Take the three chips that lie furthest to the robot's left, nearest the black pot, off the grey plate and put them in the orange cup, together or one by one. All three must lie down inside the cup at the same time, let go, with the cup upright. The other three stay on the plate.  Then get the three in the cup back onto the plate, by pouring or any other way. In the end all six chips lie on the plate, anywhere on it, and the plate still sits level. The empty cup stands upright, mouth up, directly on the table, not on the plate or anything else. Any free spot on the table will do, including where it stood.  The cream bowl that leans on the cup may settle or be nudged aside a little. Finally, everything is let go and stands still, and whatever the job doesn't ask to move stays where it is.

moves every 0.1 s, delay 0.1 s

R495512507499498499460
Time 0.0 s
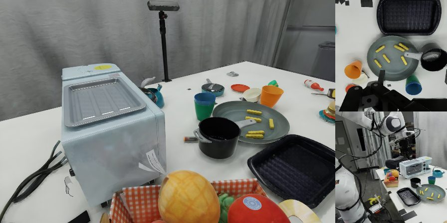C530 R579500335497599515414506449087e671413249

R491525514498495499460
R486536521497493498460
R488532520497493498460
R487533524497492498462
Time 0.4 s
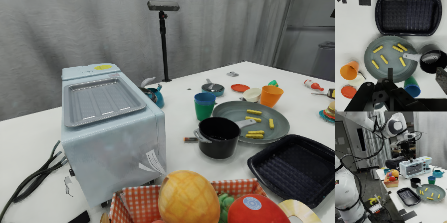C530 R577506336497599514416505446061e668413252

R486531527497491498471
R483533531497491498480
R486525526498492498490
R485527527498492498500
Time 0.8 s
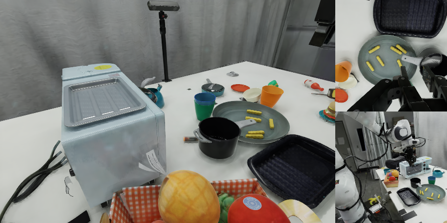C530 R574517341498599510420505440028e662413261

R484529528498491498500
R482533531497491498500
R485527527498493498500
R484529528498492498500
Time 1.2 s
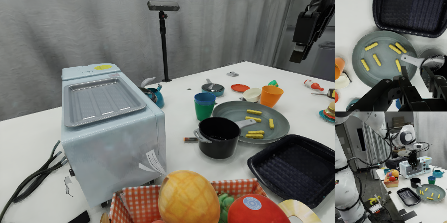C530 R570526346499600507424504435028e655415270

R483531529498491498500
R482534531497490498500
R485527527498492498500
R484529529497492498500
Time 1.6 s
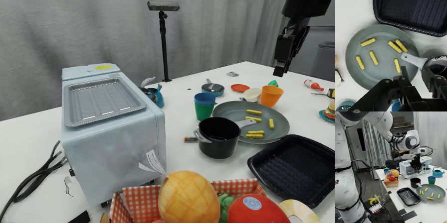C530 R567536352501600505429504430028e649419279

R483531530497492498500
R481535532497491498500
R485528528498492499500
R484531529498492499500
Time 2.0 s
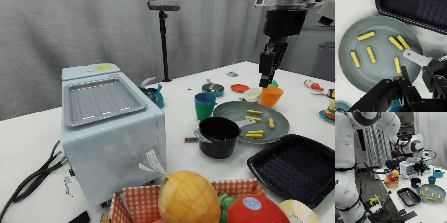C530 R563545357503600501434503425028e643424288

R483532530498491499500
R481535532498491498500
R484528527498492498500
R485532527498493498500
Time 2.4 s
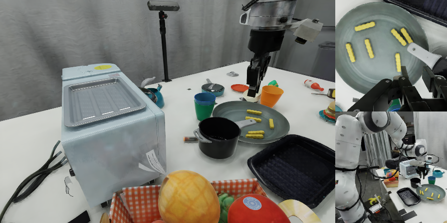C530 R559555363504600499439502421028e637431296

R486534527497492498500
R486536527497492498500
R489530524498493498500
R493529519498495498500
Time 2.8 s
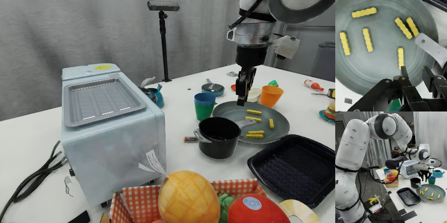C530 R556565368504600497444500417028e632439303

R496525514499496498500
R498521511499497498500
R498518509500497498500
R498515509
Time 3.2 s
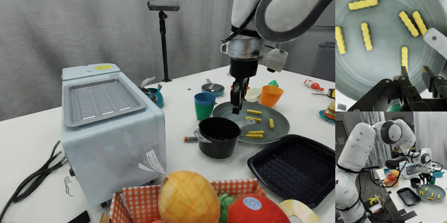C530 R555573370506600495446499416028e629445308

R498512509
R497510509
R497509509
R497509509
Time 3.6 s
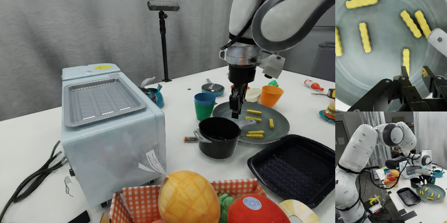C530 R555577370507600495446499416028e628448309

R498509509
R498507509
R498504509
R497501509
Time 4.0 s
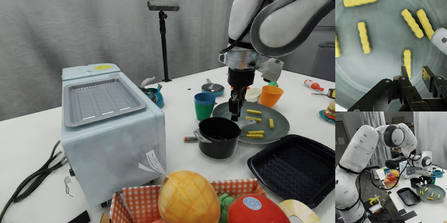C530 R555580370507600495446499416028e627449310

R497500508
R497499508
R498499508
R498499507
R498500507
R498500507
R498500507
R498500507
R498499507
R498500506
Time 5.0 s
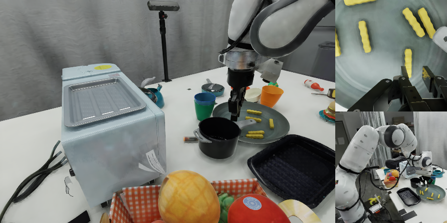C530 R555580371507600495447499415028e627450310

R498500505
R499500503
R500500503
R500500503
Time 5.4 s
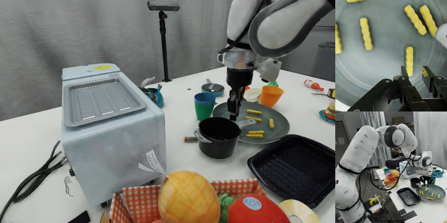C530 R554580372507600496447500415028e627450310

R500500503
R500500502
R500500502
R500500502
R500499502
R500499502
R499499502
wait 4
R501508501
R502516500
R503522499
R502526499
R501521500
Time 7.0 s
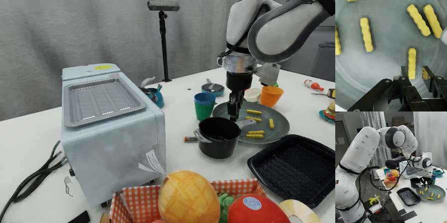C530 R555584372508600496448500415028e626452311

R500515500
R498507501
R498502501
R498499501
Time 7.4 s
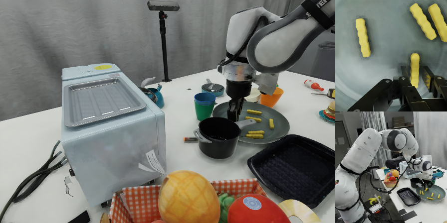C530 R555589372508600496448500414028e625455312

R499499501
hold
hold
R499499500500501501471
R499499500500501501471
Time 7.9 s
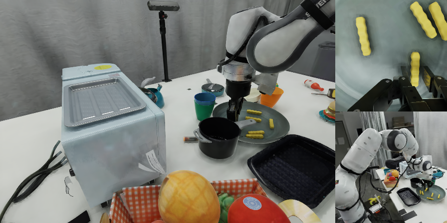C530 R555589372507600496448500415027e625455312

R500500499500501500474
R500500499500501500484
R500500499500501500489
R500500499500501500489
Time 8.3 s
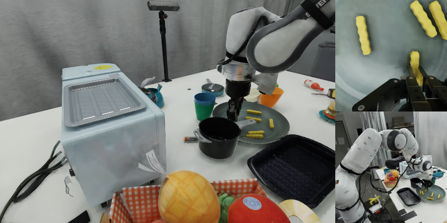C530 R555589372507600496448500415011e625454312

R500500499500501500489
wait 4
R505488502500500501490
R510477505501500502490
R523467514502498505490
R536460520502496507490
R545460521502494508490
R547462518502493509490
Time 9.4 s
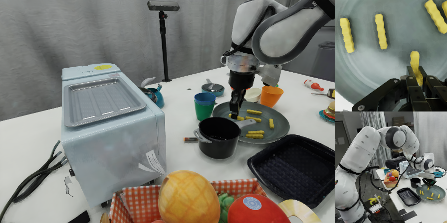C530 R559582379503600500449502414011e629451312

R539469509501493508490
R536472506501492509490
R534473505502491510490
R535473508502491512490
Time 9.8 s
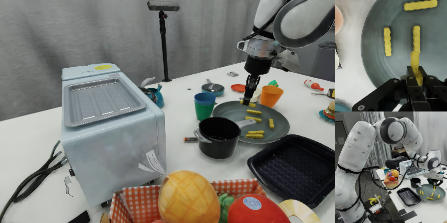C530 R570574388496600504453501412011e638444313

R529477503502493509490
R531477505502492509490
R530476506503491510490
R533475510504490511490
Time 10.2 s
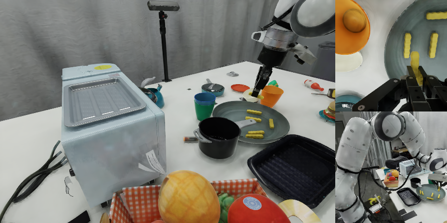C530 R579569394486599506458500409011e647439313

R528479506503492509490
R530479507503492509490
R530479508503492510490
R530478510504491510490
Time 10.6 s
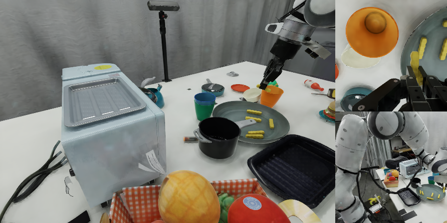C530 R588565400477597508464499407011e656437314

R527481508504493509490
R524489506503494506490
R518497503502495505490
R513501501502496504490
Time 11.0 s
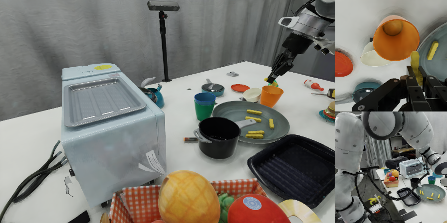C530 R596561405470595510468500405011e663436314

R509504501501496504490
R507505501501496503490
R506504501501497503490
R505503502501497503490
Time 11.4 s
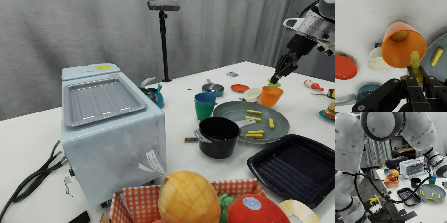C530 R600563407468594510470500405011e666437315

R504502503501497503490
R504501503501497504490
R503500504501497504490
R500499503501498503490
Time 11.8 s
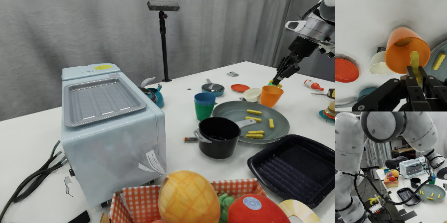C530 R603564408468594510471500404011e667437316

R498498502501498503490
R496497501501498503490
R496496501501498503490
R496496501501498503490
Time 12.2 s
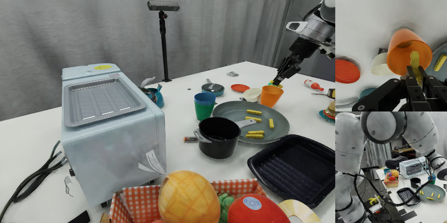C530 R604565408467594510471500404011e668438317

R496497501501498503490
R497497501501498503490
R497497501500498503490
R497497500500498502490
R497496500500498502490
R497496500500498502490
R497496500500498502490
R497496500500498502490
R496508501500498502490
R497521502500498502490
R497533503
R497542505
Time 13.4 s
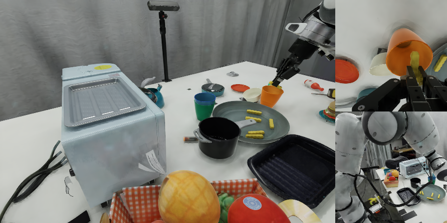C530 R603567408466594510472500404011e668439318

R498536506
R499527507
R500515507
R500506506
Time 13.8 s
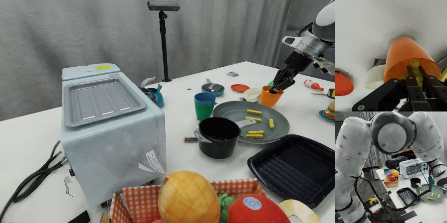C530 R602577408464593509472498404011e669445323

R501501505502498499490
R501500504502498498490
R501501503502499498514
R501501503502499498508
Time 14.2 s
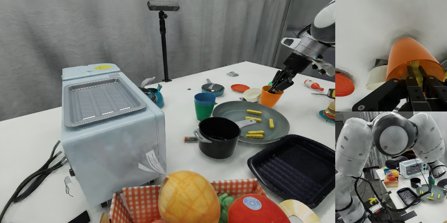C530 R602578409464593509472498404011e669446324

R502501502502499498508
R502501502
R503502502
R503502502
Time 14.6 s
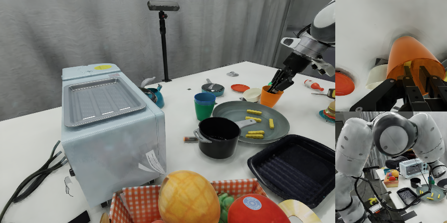C530 R602578409463593509472499404019e669446324

R503502502
R503502502
R502502502
R502501501
R502488498
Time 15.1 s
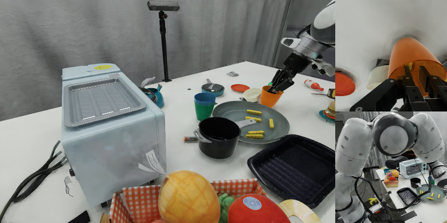C530 R602578409464593510472500404019e668446323

R502475496
R501460490500499500500
R498447483
R492456466498496500500
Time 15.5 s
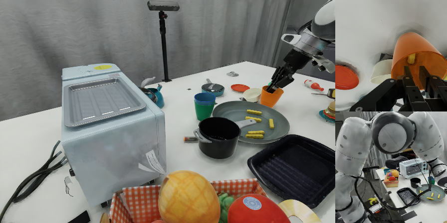C530 R601573411464593512473502404019e668444322

R488469452497495500500
R486484444497494500500
R484494440497493500522
R484498442498493500522
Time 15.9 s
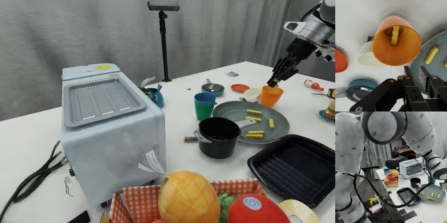C530 R596565402463592509478501402020e668437316

R486498446500494501519
R486499448500494501510
R486500448500493501500
R487500450500493500500
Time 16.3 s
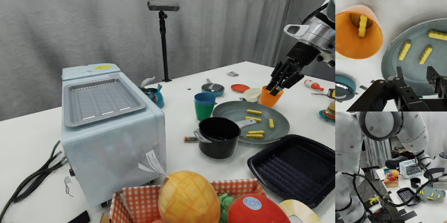C530 R589566388461592506485500401041e667434313

R486500450501493500500
R485501450501494500500
R486501451501494500500
R486504452501494500500
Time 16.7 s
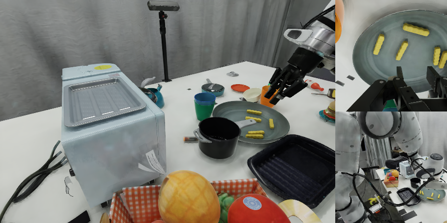C530 R582567375459591503492499400041e666433312

R485507455501494500500
R486509459501495500500
R490507469501496500500
R491511479
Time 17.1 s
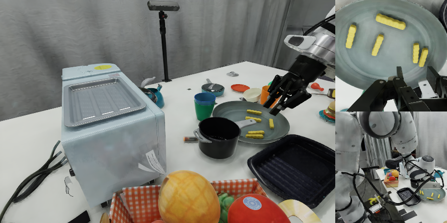C530 R576570363458591501498500400041e664433311

R493514487
R494517492
R495519494
R495517496
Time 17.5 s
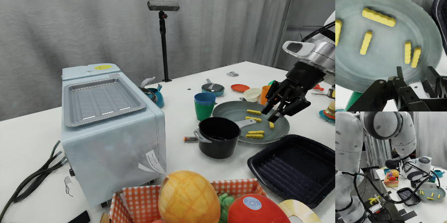C530 R574573359458591500500500400041e662434312

R494513498
R494511500
R494509501
R495509501
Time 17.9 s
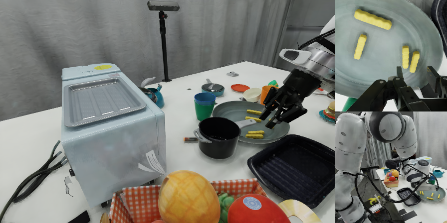C530 R572577358458591500500500400041e660437314

R495508500
R496506500
R498504501
R499502501
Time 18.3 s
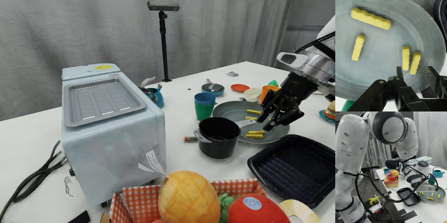C530 R571579358458591500500500400041e659438316

hold
hold
hold
R497507500
R494512500
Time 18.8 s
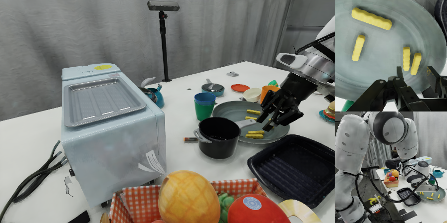C530 R571580358458591500500500400041e658439316

R493513499
R493514499
R493512500
R494511501
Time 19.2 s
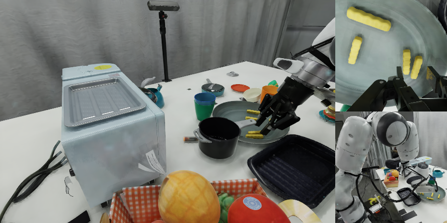C530 R570583358459591500501501400041e656441318

R495510501
R495508501
R495507501
R495506501
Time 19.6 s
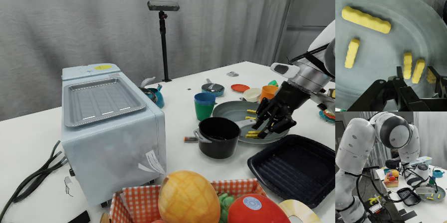C530 R569586358458591500501501400041e655443319

R496504501
R498502501
hold
hold
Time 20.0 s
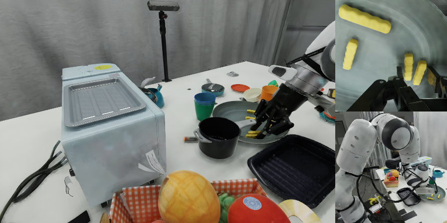C530 R568588358458591500501501400041e654445320

hold
hold
R499500500499500500460
R500500500500500500460
R500500500500500500462
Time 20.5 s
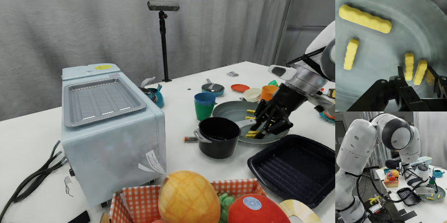C530 R568588358458591500500501400033e654445320

R500500499500500500471
R500500499499500500478
R500500499499500500480
R500500499499500500479
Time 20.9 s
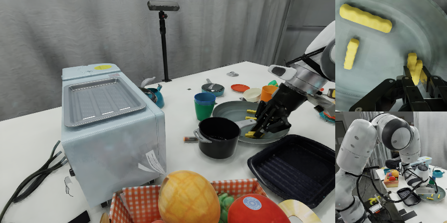C530 R568588358458591500500501400021e654444320

R500500499499500500479
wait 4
R508490500500499498490
R516479502500499497490
R531469511501497491490
R543460520502496486490
R551455528503494480490
R552453533503494476490
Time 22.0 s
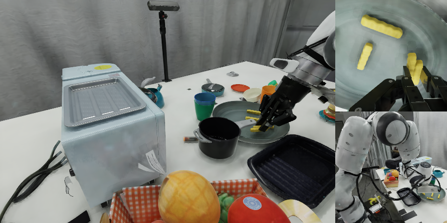C530 R574583363465594499503500400021e655440316

R543455534504494476490
R533460534504494477490
R523469527503495481490
R520475529503495481490
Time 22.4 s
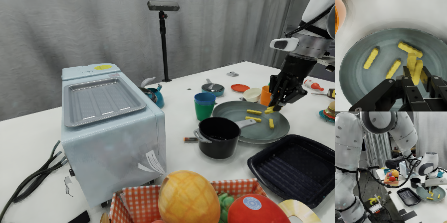C530 R587571374487599502510503401021e652431306

R519478532502495480490
R516482529502495482490
R514481532502495482490
R513482535502495481490
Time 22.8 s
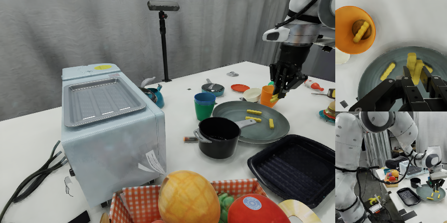C530 R594564383507600505516504401021e648431304

R511486531501496484490
R511487534501495483490
R511488535501495483490
R510490533501495483490
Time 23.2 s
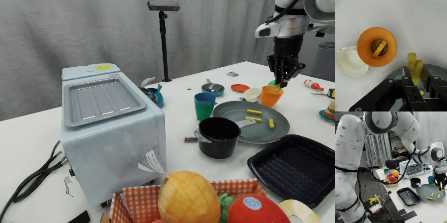C530 R599559393524597508522503402021e645434306

R507498530501496487490
R505506525500497491490
R505511520499498494490
R504512516499498496490
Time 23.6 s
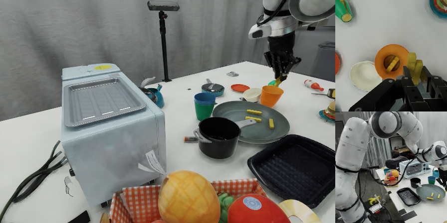C530 R603557401537592511525502403021e642438309

R503510513499498497490
R501507511499498498490
R500505509499498498490
R499504508498497498490
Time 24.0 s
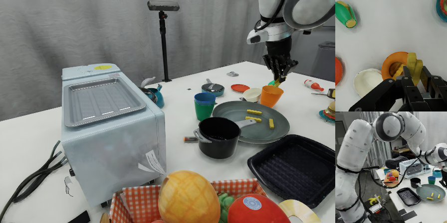C530 R606560405539591512525502403022e640442312

R499505507498497498490
R499505506498497498490
R498504504498497498490
R496503502498497499490
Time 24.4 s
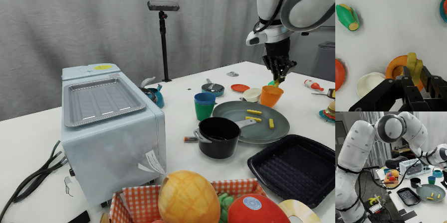C530 R607561408541590512525502403022e640443313

R495501500498497499490
R495500499498497500490
R496500499498497500490
R496500499498497500490
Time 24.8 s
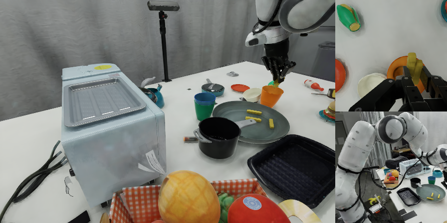C530 R607561408542590513525502403022e639444314

R496500499498497500490
R496500499498497500490
R496500499
R497501498
R498501498
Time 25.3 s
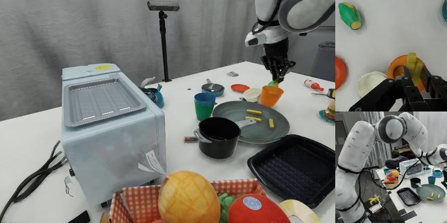C530 R606561408542590513528501404022e639444314

R499502499
hold
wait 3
R499500498
R499509499
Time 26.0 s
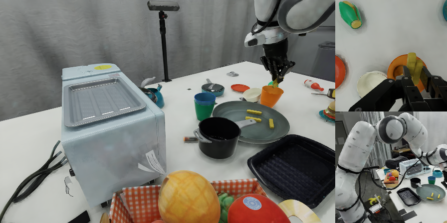C530 R606561408542590513528501404022e639445314

R499518500
R499526501
R498531503
R497533505
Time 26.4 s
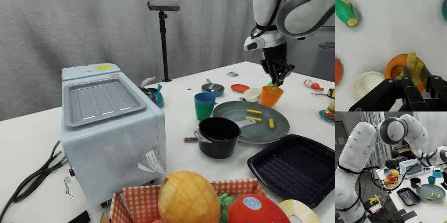C530 R607565407542590511528499404022e638446315

R496533507
R496527507
R496520507503501501490
R496511506503501501490
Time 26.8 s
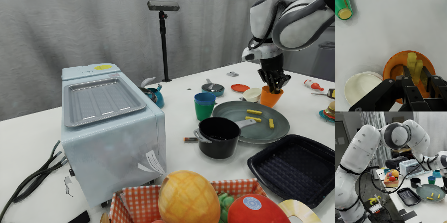C530 R607574407542590510529497404022e637451318

R495505506503501501490
R496502505503501502490
R497501504503502502490
R498501503503502501514
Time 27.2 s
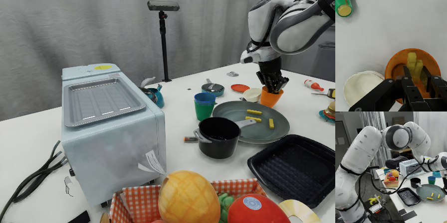C530 R606576408542590510529497404022e636453319

R498501503503502501508
R498501503503502501508
R498502503503502501500
R498502502503502501500
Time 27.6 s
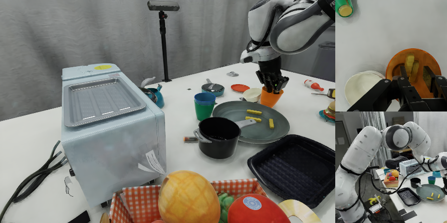C530 R606576408542590510528497404030e636453319

R498502502503501501500
R498502502
R498502502
R499502502
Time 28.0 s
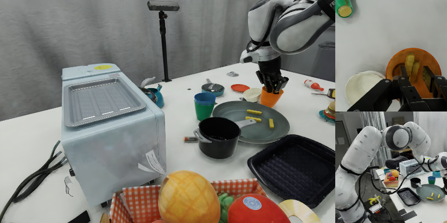C530 R606576408542590510528498404029e636453319

R499502502
R500501502
R501487499
R503474497
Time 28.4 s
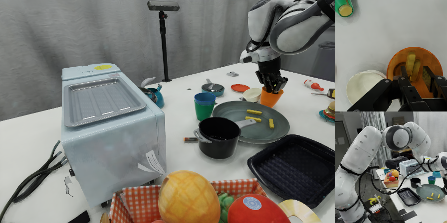C530 R605576409542590510527499404029e636453319

R500461495503498496500
R499452492504496492500
R496461487506493486500
R493474485507492481500
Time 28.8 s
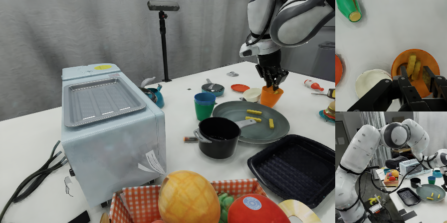C530 R604568410544589514530501404029e635450316

R492489484509491479540
R491499485509491477540
R492504488510491477540
R492507491510491477540
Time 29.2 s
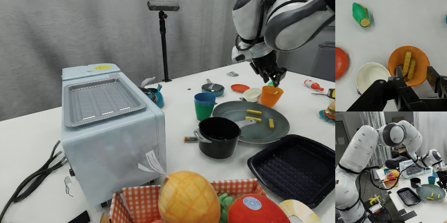C530 R600564406559577527539502408045e628450311

R491508496510491477538
R491508499510491478529
R494505502508494484520
R500506505506496489512
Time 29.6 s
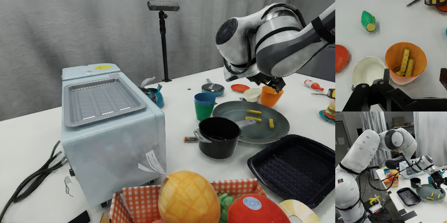C530 R596566403570559540549500413080e619456308

R505505508504498494500
R509504509503499496500
R510504508502500496500
R508506507502500497500
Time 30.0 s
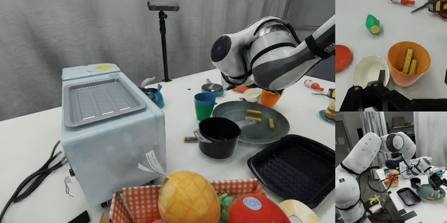C530 R597569404573553544552500415087e616460307

R507507505502500497500
R506507504502499497500
R504505503502500498500
R503502502
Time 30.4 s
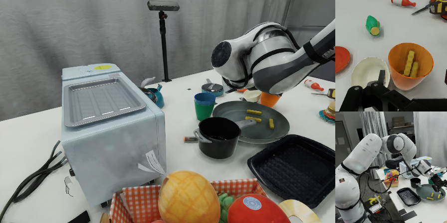C530 R598571405574551545552499415087e615462308

R502500502
R501499502
R502499501
R502499501
R502500501
R502500501
R502500501
R502500500
R502500500
R502500500
R502499500
R502499500
hold
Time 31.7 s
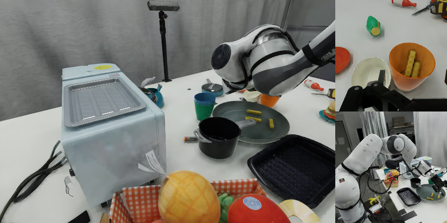C530 R598571406574550545552500415087e615463308

hold
R510505505
R518511510
R526517515
R530521518
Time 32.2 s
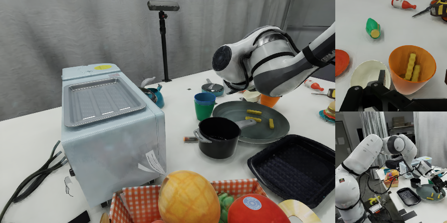C530 R601572407575548545552500415087e615464309

R524520515
R517516511
R508510506
R501506502
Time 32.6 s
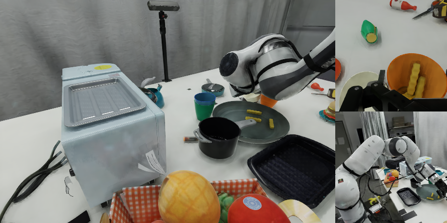C530 R609576411576548545551499414087e617466312

R498504501
R498504501
R499503500
R500502500
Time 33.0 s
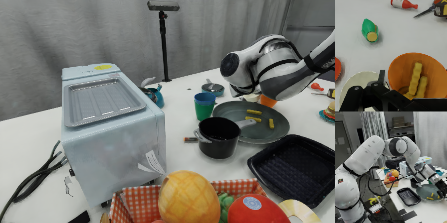C530 R609577412575548545552500414087e617466312

R500502500499499501460
R501502500499499501460
R502501499499499501460
R502501499499499501460
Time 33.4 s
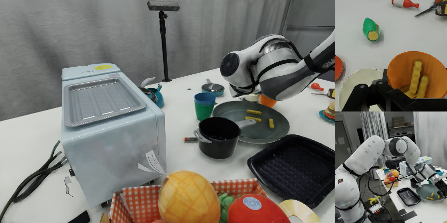C530 R608577412575549546552500415077e617466312

R502501499499500501460
R503501498499500501460
R503501498
R502501498
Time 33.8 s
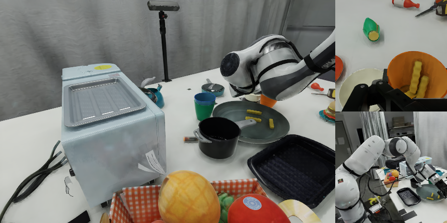C530 R608577412574549546552500415077e617466312

R502501498
R502501498
R503486497
R503470495
R497456492495498508490
R491445488491496513490
R482452480485495519490
R476462471482494521490
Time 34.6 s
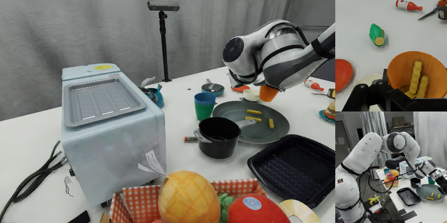C530 R605568413570554546554503416077e620459311

R469477464480494522490
R465489460480493521490
R475497467485494515490
R474500468485494515490
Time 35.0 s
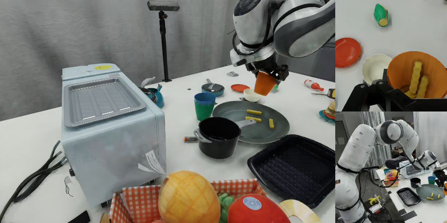C530 R596561407554574539558501418077e628446308

R471502467484494516490
R476501472486495513490
R473498472486494515490
R469497470485493517490
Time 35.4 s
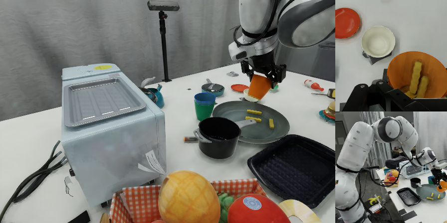C530 R587562400541586532561500421077e632443308

R475497474487494514490
R475497474486494515490
R472499473485493516490
R469502471482492519490
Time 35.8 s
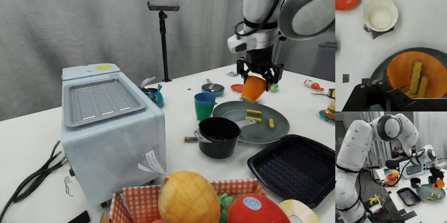C530 R578563394526594522564500424077e635441308

R470503472481492520490
R472505475480492520490
R474507478480491520490
R474511481480491521490
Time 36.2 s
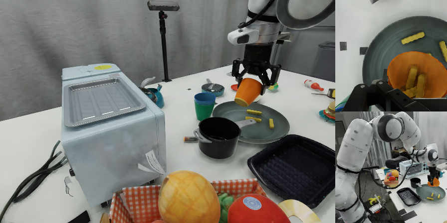C530 R570564386508600505569499427077e640441311

R473513483480491521490
R473514486480492521490
R473512490481493520490
R476509493484494517490
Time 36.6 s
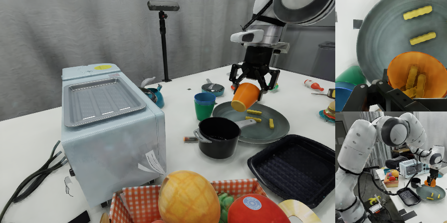C530 R565568381490599487573498432077e646445317

R479506493484494515490
R481504493485494514490
R482502493485494514490
R484501494485495515490
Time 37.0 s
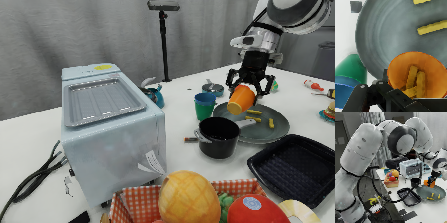C530 R562571379478594474575499434077e649451323

R485500495484496515490
R487499497484496516490
R488499499483497516490
R489498500483497517490
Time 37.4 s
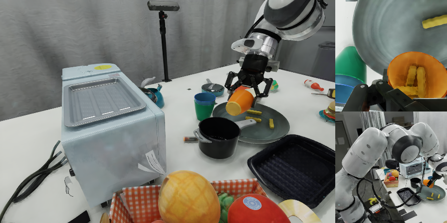C530 R560573378469587461577498436077e653458328

R489497500483497517490
R489495500484497517490
R489494499484498516490
R488492499485498516490
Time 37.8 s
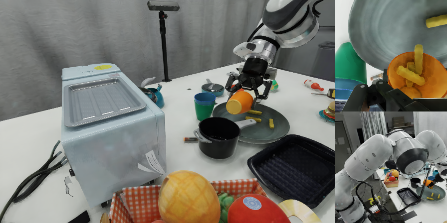C530 R560574378460576449577498436077e656467333

R488491498485498516490
R489491499489498514490
R491492499493498511490
R492492499496497508490
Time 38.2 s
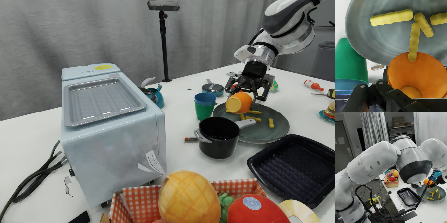C530 R559574378453566441577497436077e658474335

R492490498497497506490
R493489498498497505490
R494490498498497505490
R494491497498497505490
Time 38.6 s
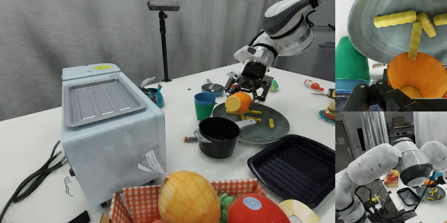C530 R558574378452564440577498436077e658476336

R495492497498497505490
R495492497498497505490
R495492497498497505490
R495492497498497505490
R495492497498497505490
R494492497498497505490
R495494498499498504490
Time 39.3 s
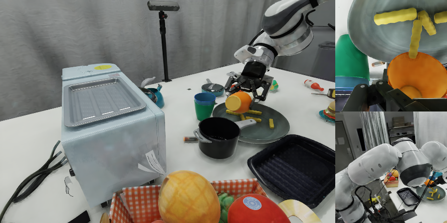C530 R558573378451563439577499437077e658477336

R496497500
R497498499
R497498499
R497498499
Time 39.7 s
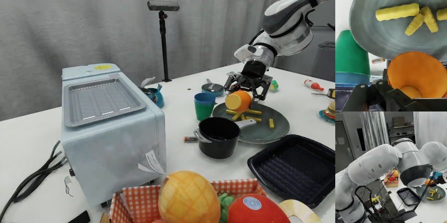C530 R557572378451561439578500437077e658477336

R497498499
R498498499
R498499499
R498499499
R498499499
R498499499
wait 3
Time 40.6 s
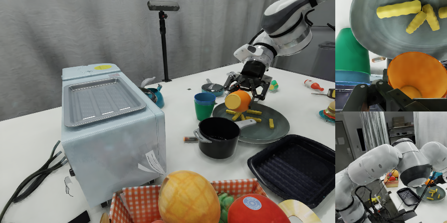C530 R557572377450561438578500437077e658477336

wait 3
R501496501506500494490
R501492500512500489490
R503489501518500484490
R507487500522501479490
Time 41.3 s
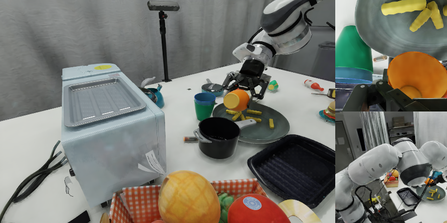C530 R555571378451564440578502438077e657475335

R516487499523502476490
R523489500524503475490
R531492502524504475490
R536494504523505476490
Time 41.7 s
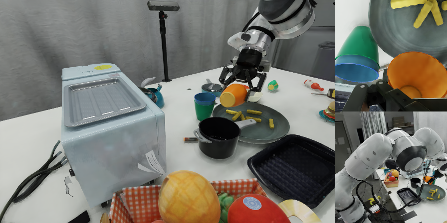C530 R554567379463581455579501438077e652463330

R539495505523506477490
R540494506523507477490
R540494506523507477490
R539492506523507478490
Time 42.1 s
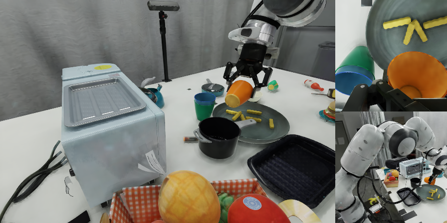C530 R560566382480594474576498436077e649451323

R539491507523507479490
R539491507523507479490
R540491508523507480490
R540491509523507480490
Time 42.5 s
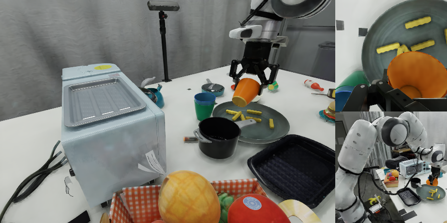C530 R569564386499600494573496432077e644443315

R541491510522507481490
R542492511522507481490
R544493513521507481490
R546493513520507480490
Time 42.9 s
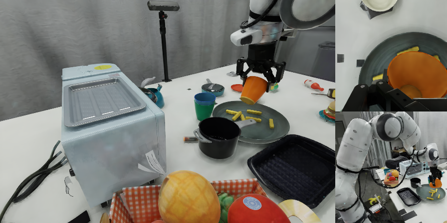C530 R578563391519597514569497427077e639440310

R549494514519507480490
R549494514518507480490
R549494515518507480490
R549496516518507480490
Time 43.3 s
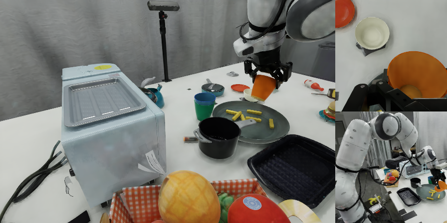C530 R590561397540587529564496423077e635440307

R547500517518507480490
R545504517518507480490
R540515517518506480490
R534523518517506481490
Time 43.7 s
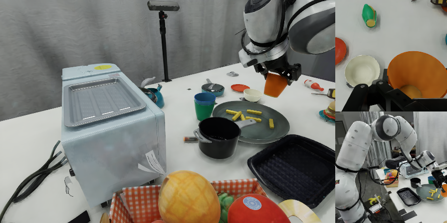C530 R604560402559571539558496418077e631442306

R522523514514504486490
R513527512511503489490
R507525510508502492490
R505523509507501494490
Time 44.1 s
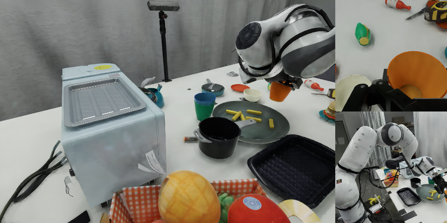C530 R611566405571556543553497416077e624450308

R505521508506501495490
R505519507506500496490
R504514505505500498490
R503512504504500499490
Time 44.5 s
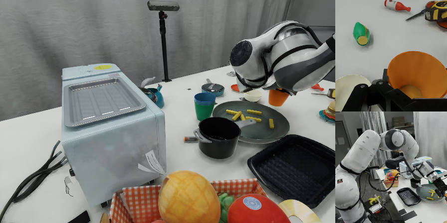C530 R612572406574551544552497415077e621456310

R503510503503500500490
R503511503503500500490
R503512502503500500490
R503514502503500500490
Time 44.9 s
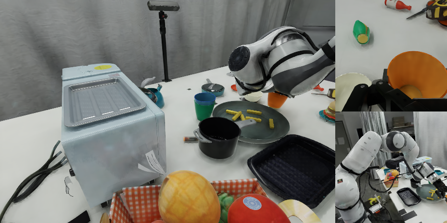C530 R612574406574551544552498415077e620459311

R503512502
R503509502
R503506502
R503504502
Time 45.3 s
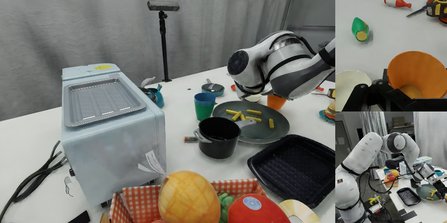C530 R612576406575550544552498414077e619461311

R502503501
R502503500
R501502500
hold
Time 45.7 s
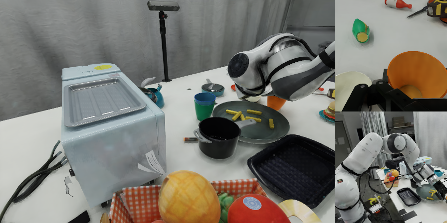C530 R613577407575549545552500414077e619461311

hold
R501501500500499500514
R501501500500499500510
R501501499500499501510
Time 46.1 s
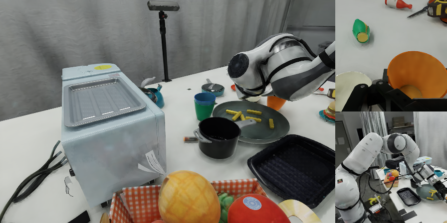C530 R613577407575549545552500415077e619461311

R501501499500500501510
R501502498
R501502498
R501502498
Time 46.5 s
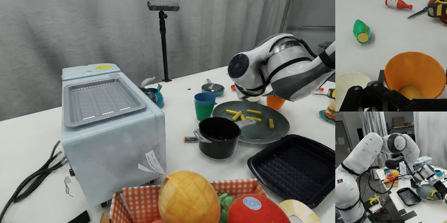C530 R613577407575549546552500415087e619461311

R501502498
R501502498
R501502498
R501502498
R501502498
R493495492
R485489485
R476480481
R471472477
R473456477
R476445478
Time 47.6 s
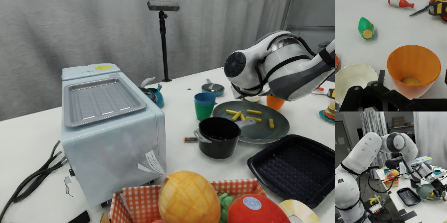C530 R606574404573549547554501416087e618459309

R481435481
R485430483496501499500
R492448485496501499500
R499467486496501499500
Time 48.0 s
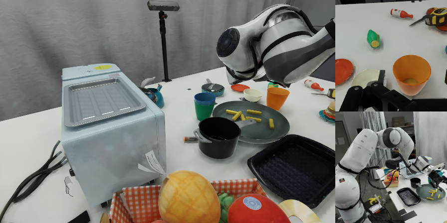C530 R599557402573548548553504415087e618453304

R503485487496501498500
R505495488495501498500
R504498490495501498500
R503496491496501498500
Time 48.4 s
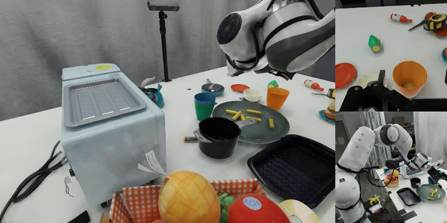C530 R598552401573549548553504415087e620449302

R502495492496501499500
R502495492496501499500
R502495492496501499500
R502495492496501499500
R502495492496501499500
R501495493497501499500
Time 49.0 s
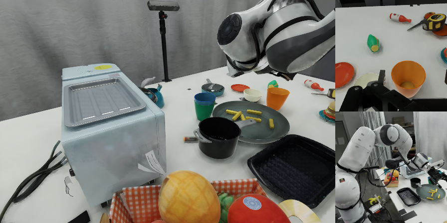C530 R599553400573549547553502415087e620449302

R501495495
R501497497
R501498498
R501499498
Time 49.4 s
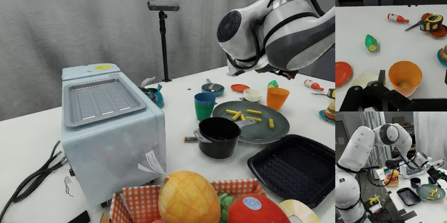C530 R599552399574549546553501415087e620448302

hold
hold
hold
hold
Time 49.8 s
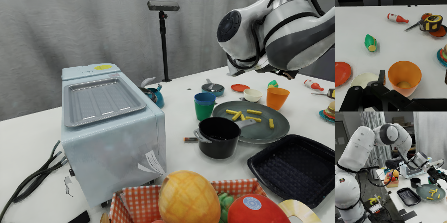C530 R599552399574549546553500415087e620448302

hold
hold
hold
hold
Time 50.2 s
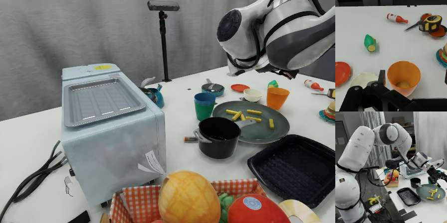C530 R599551398574549546552500415087e620448302

hold
hold
hold
hold
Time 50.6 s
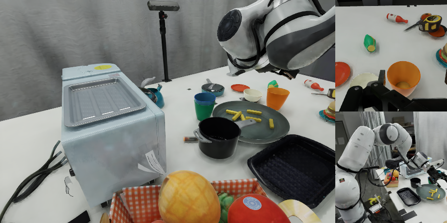C530 R599551398574549546552500415087e620448302

done
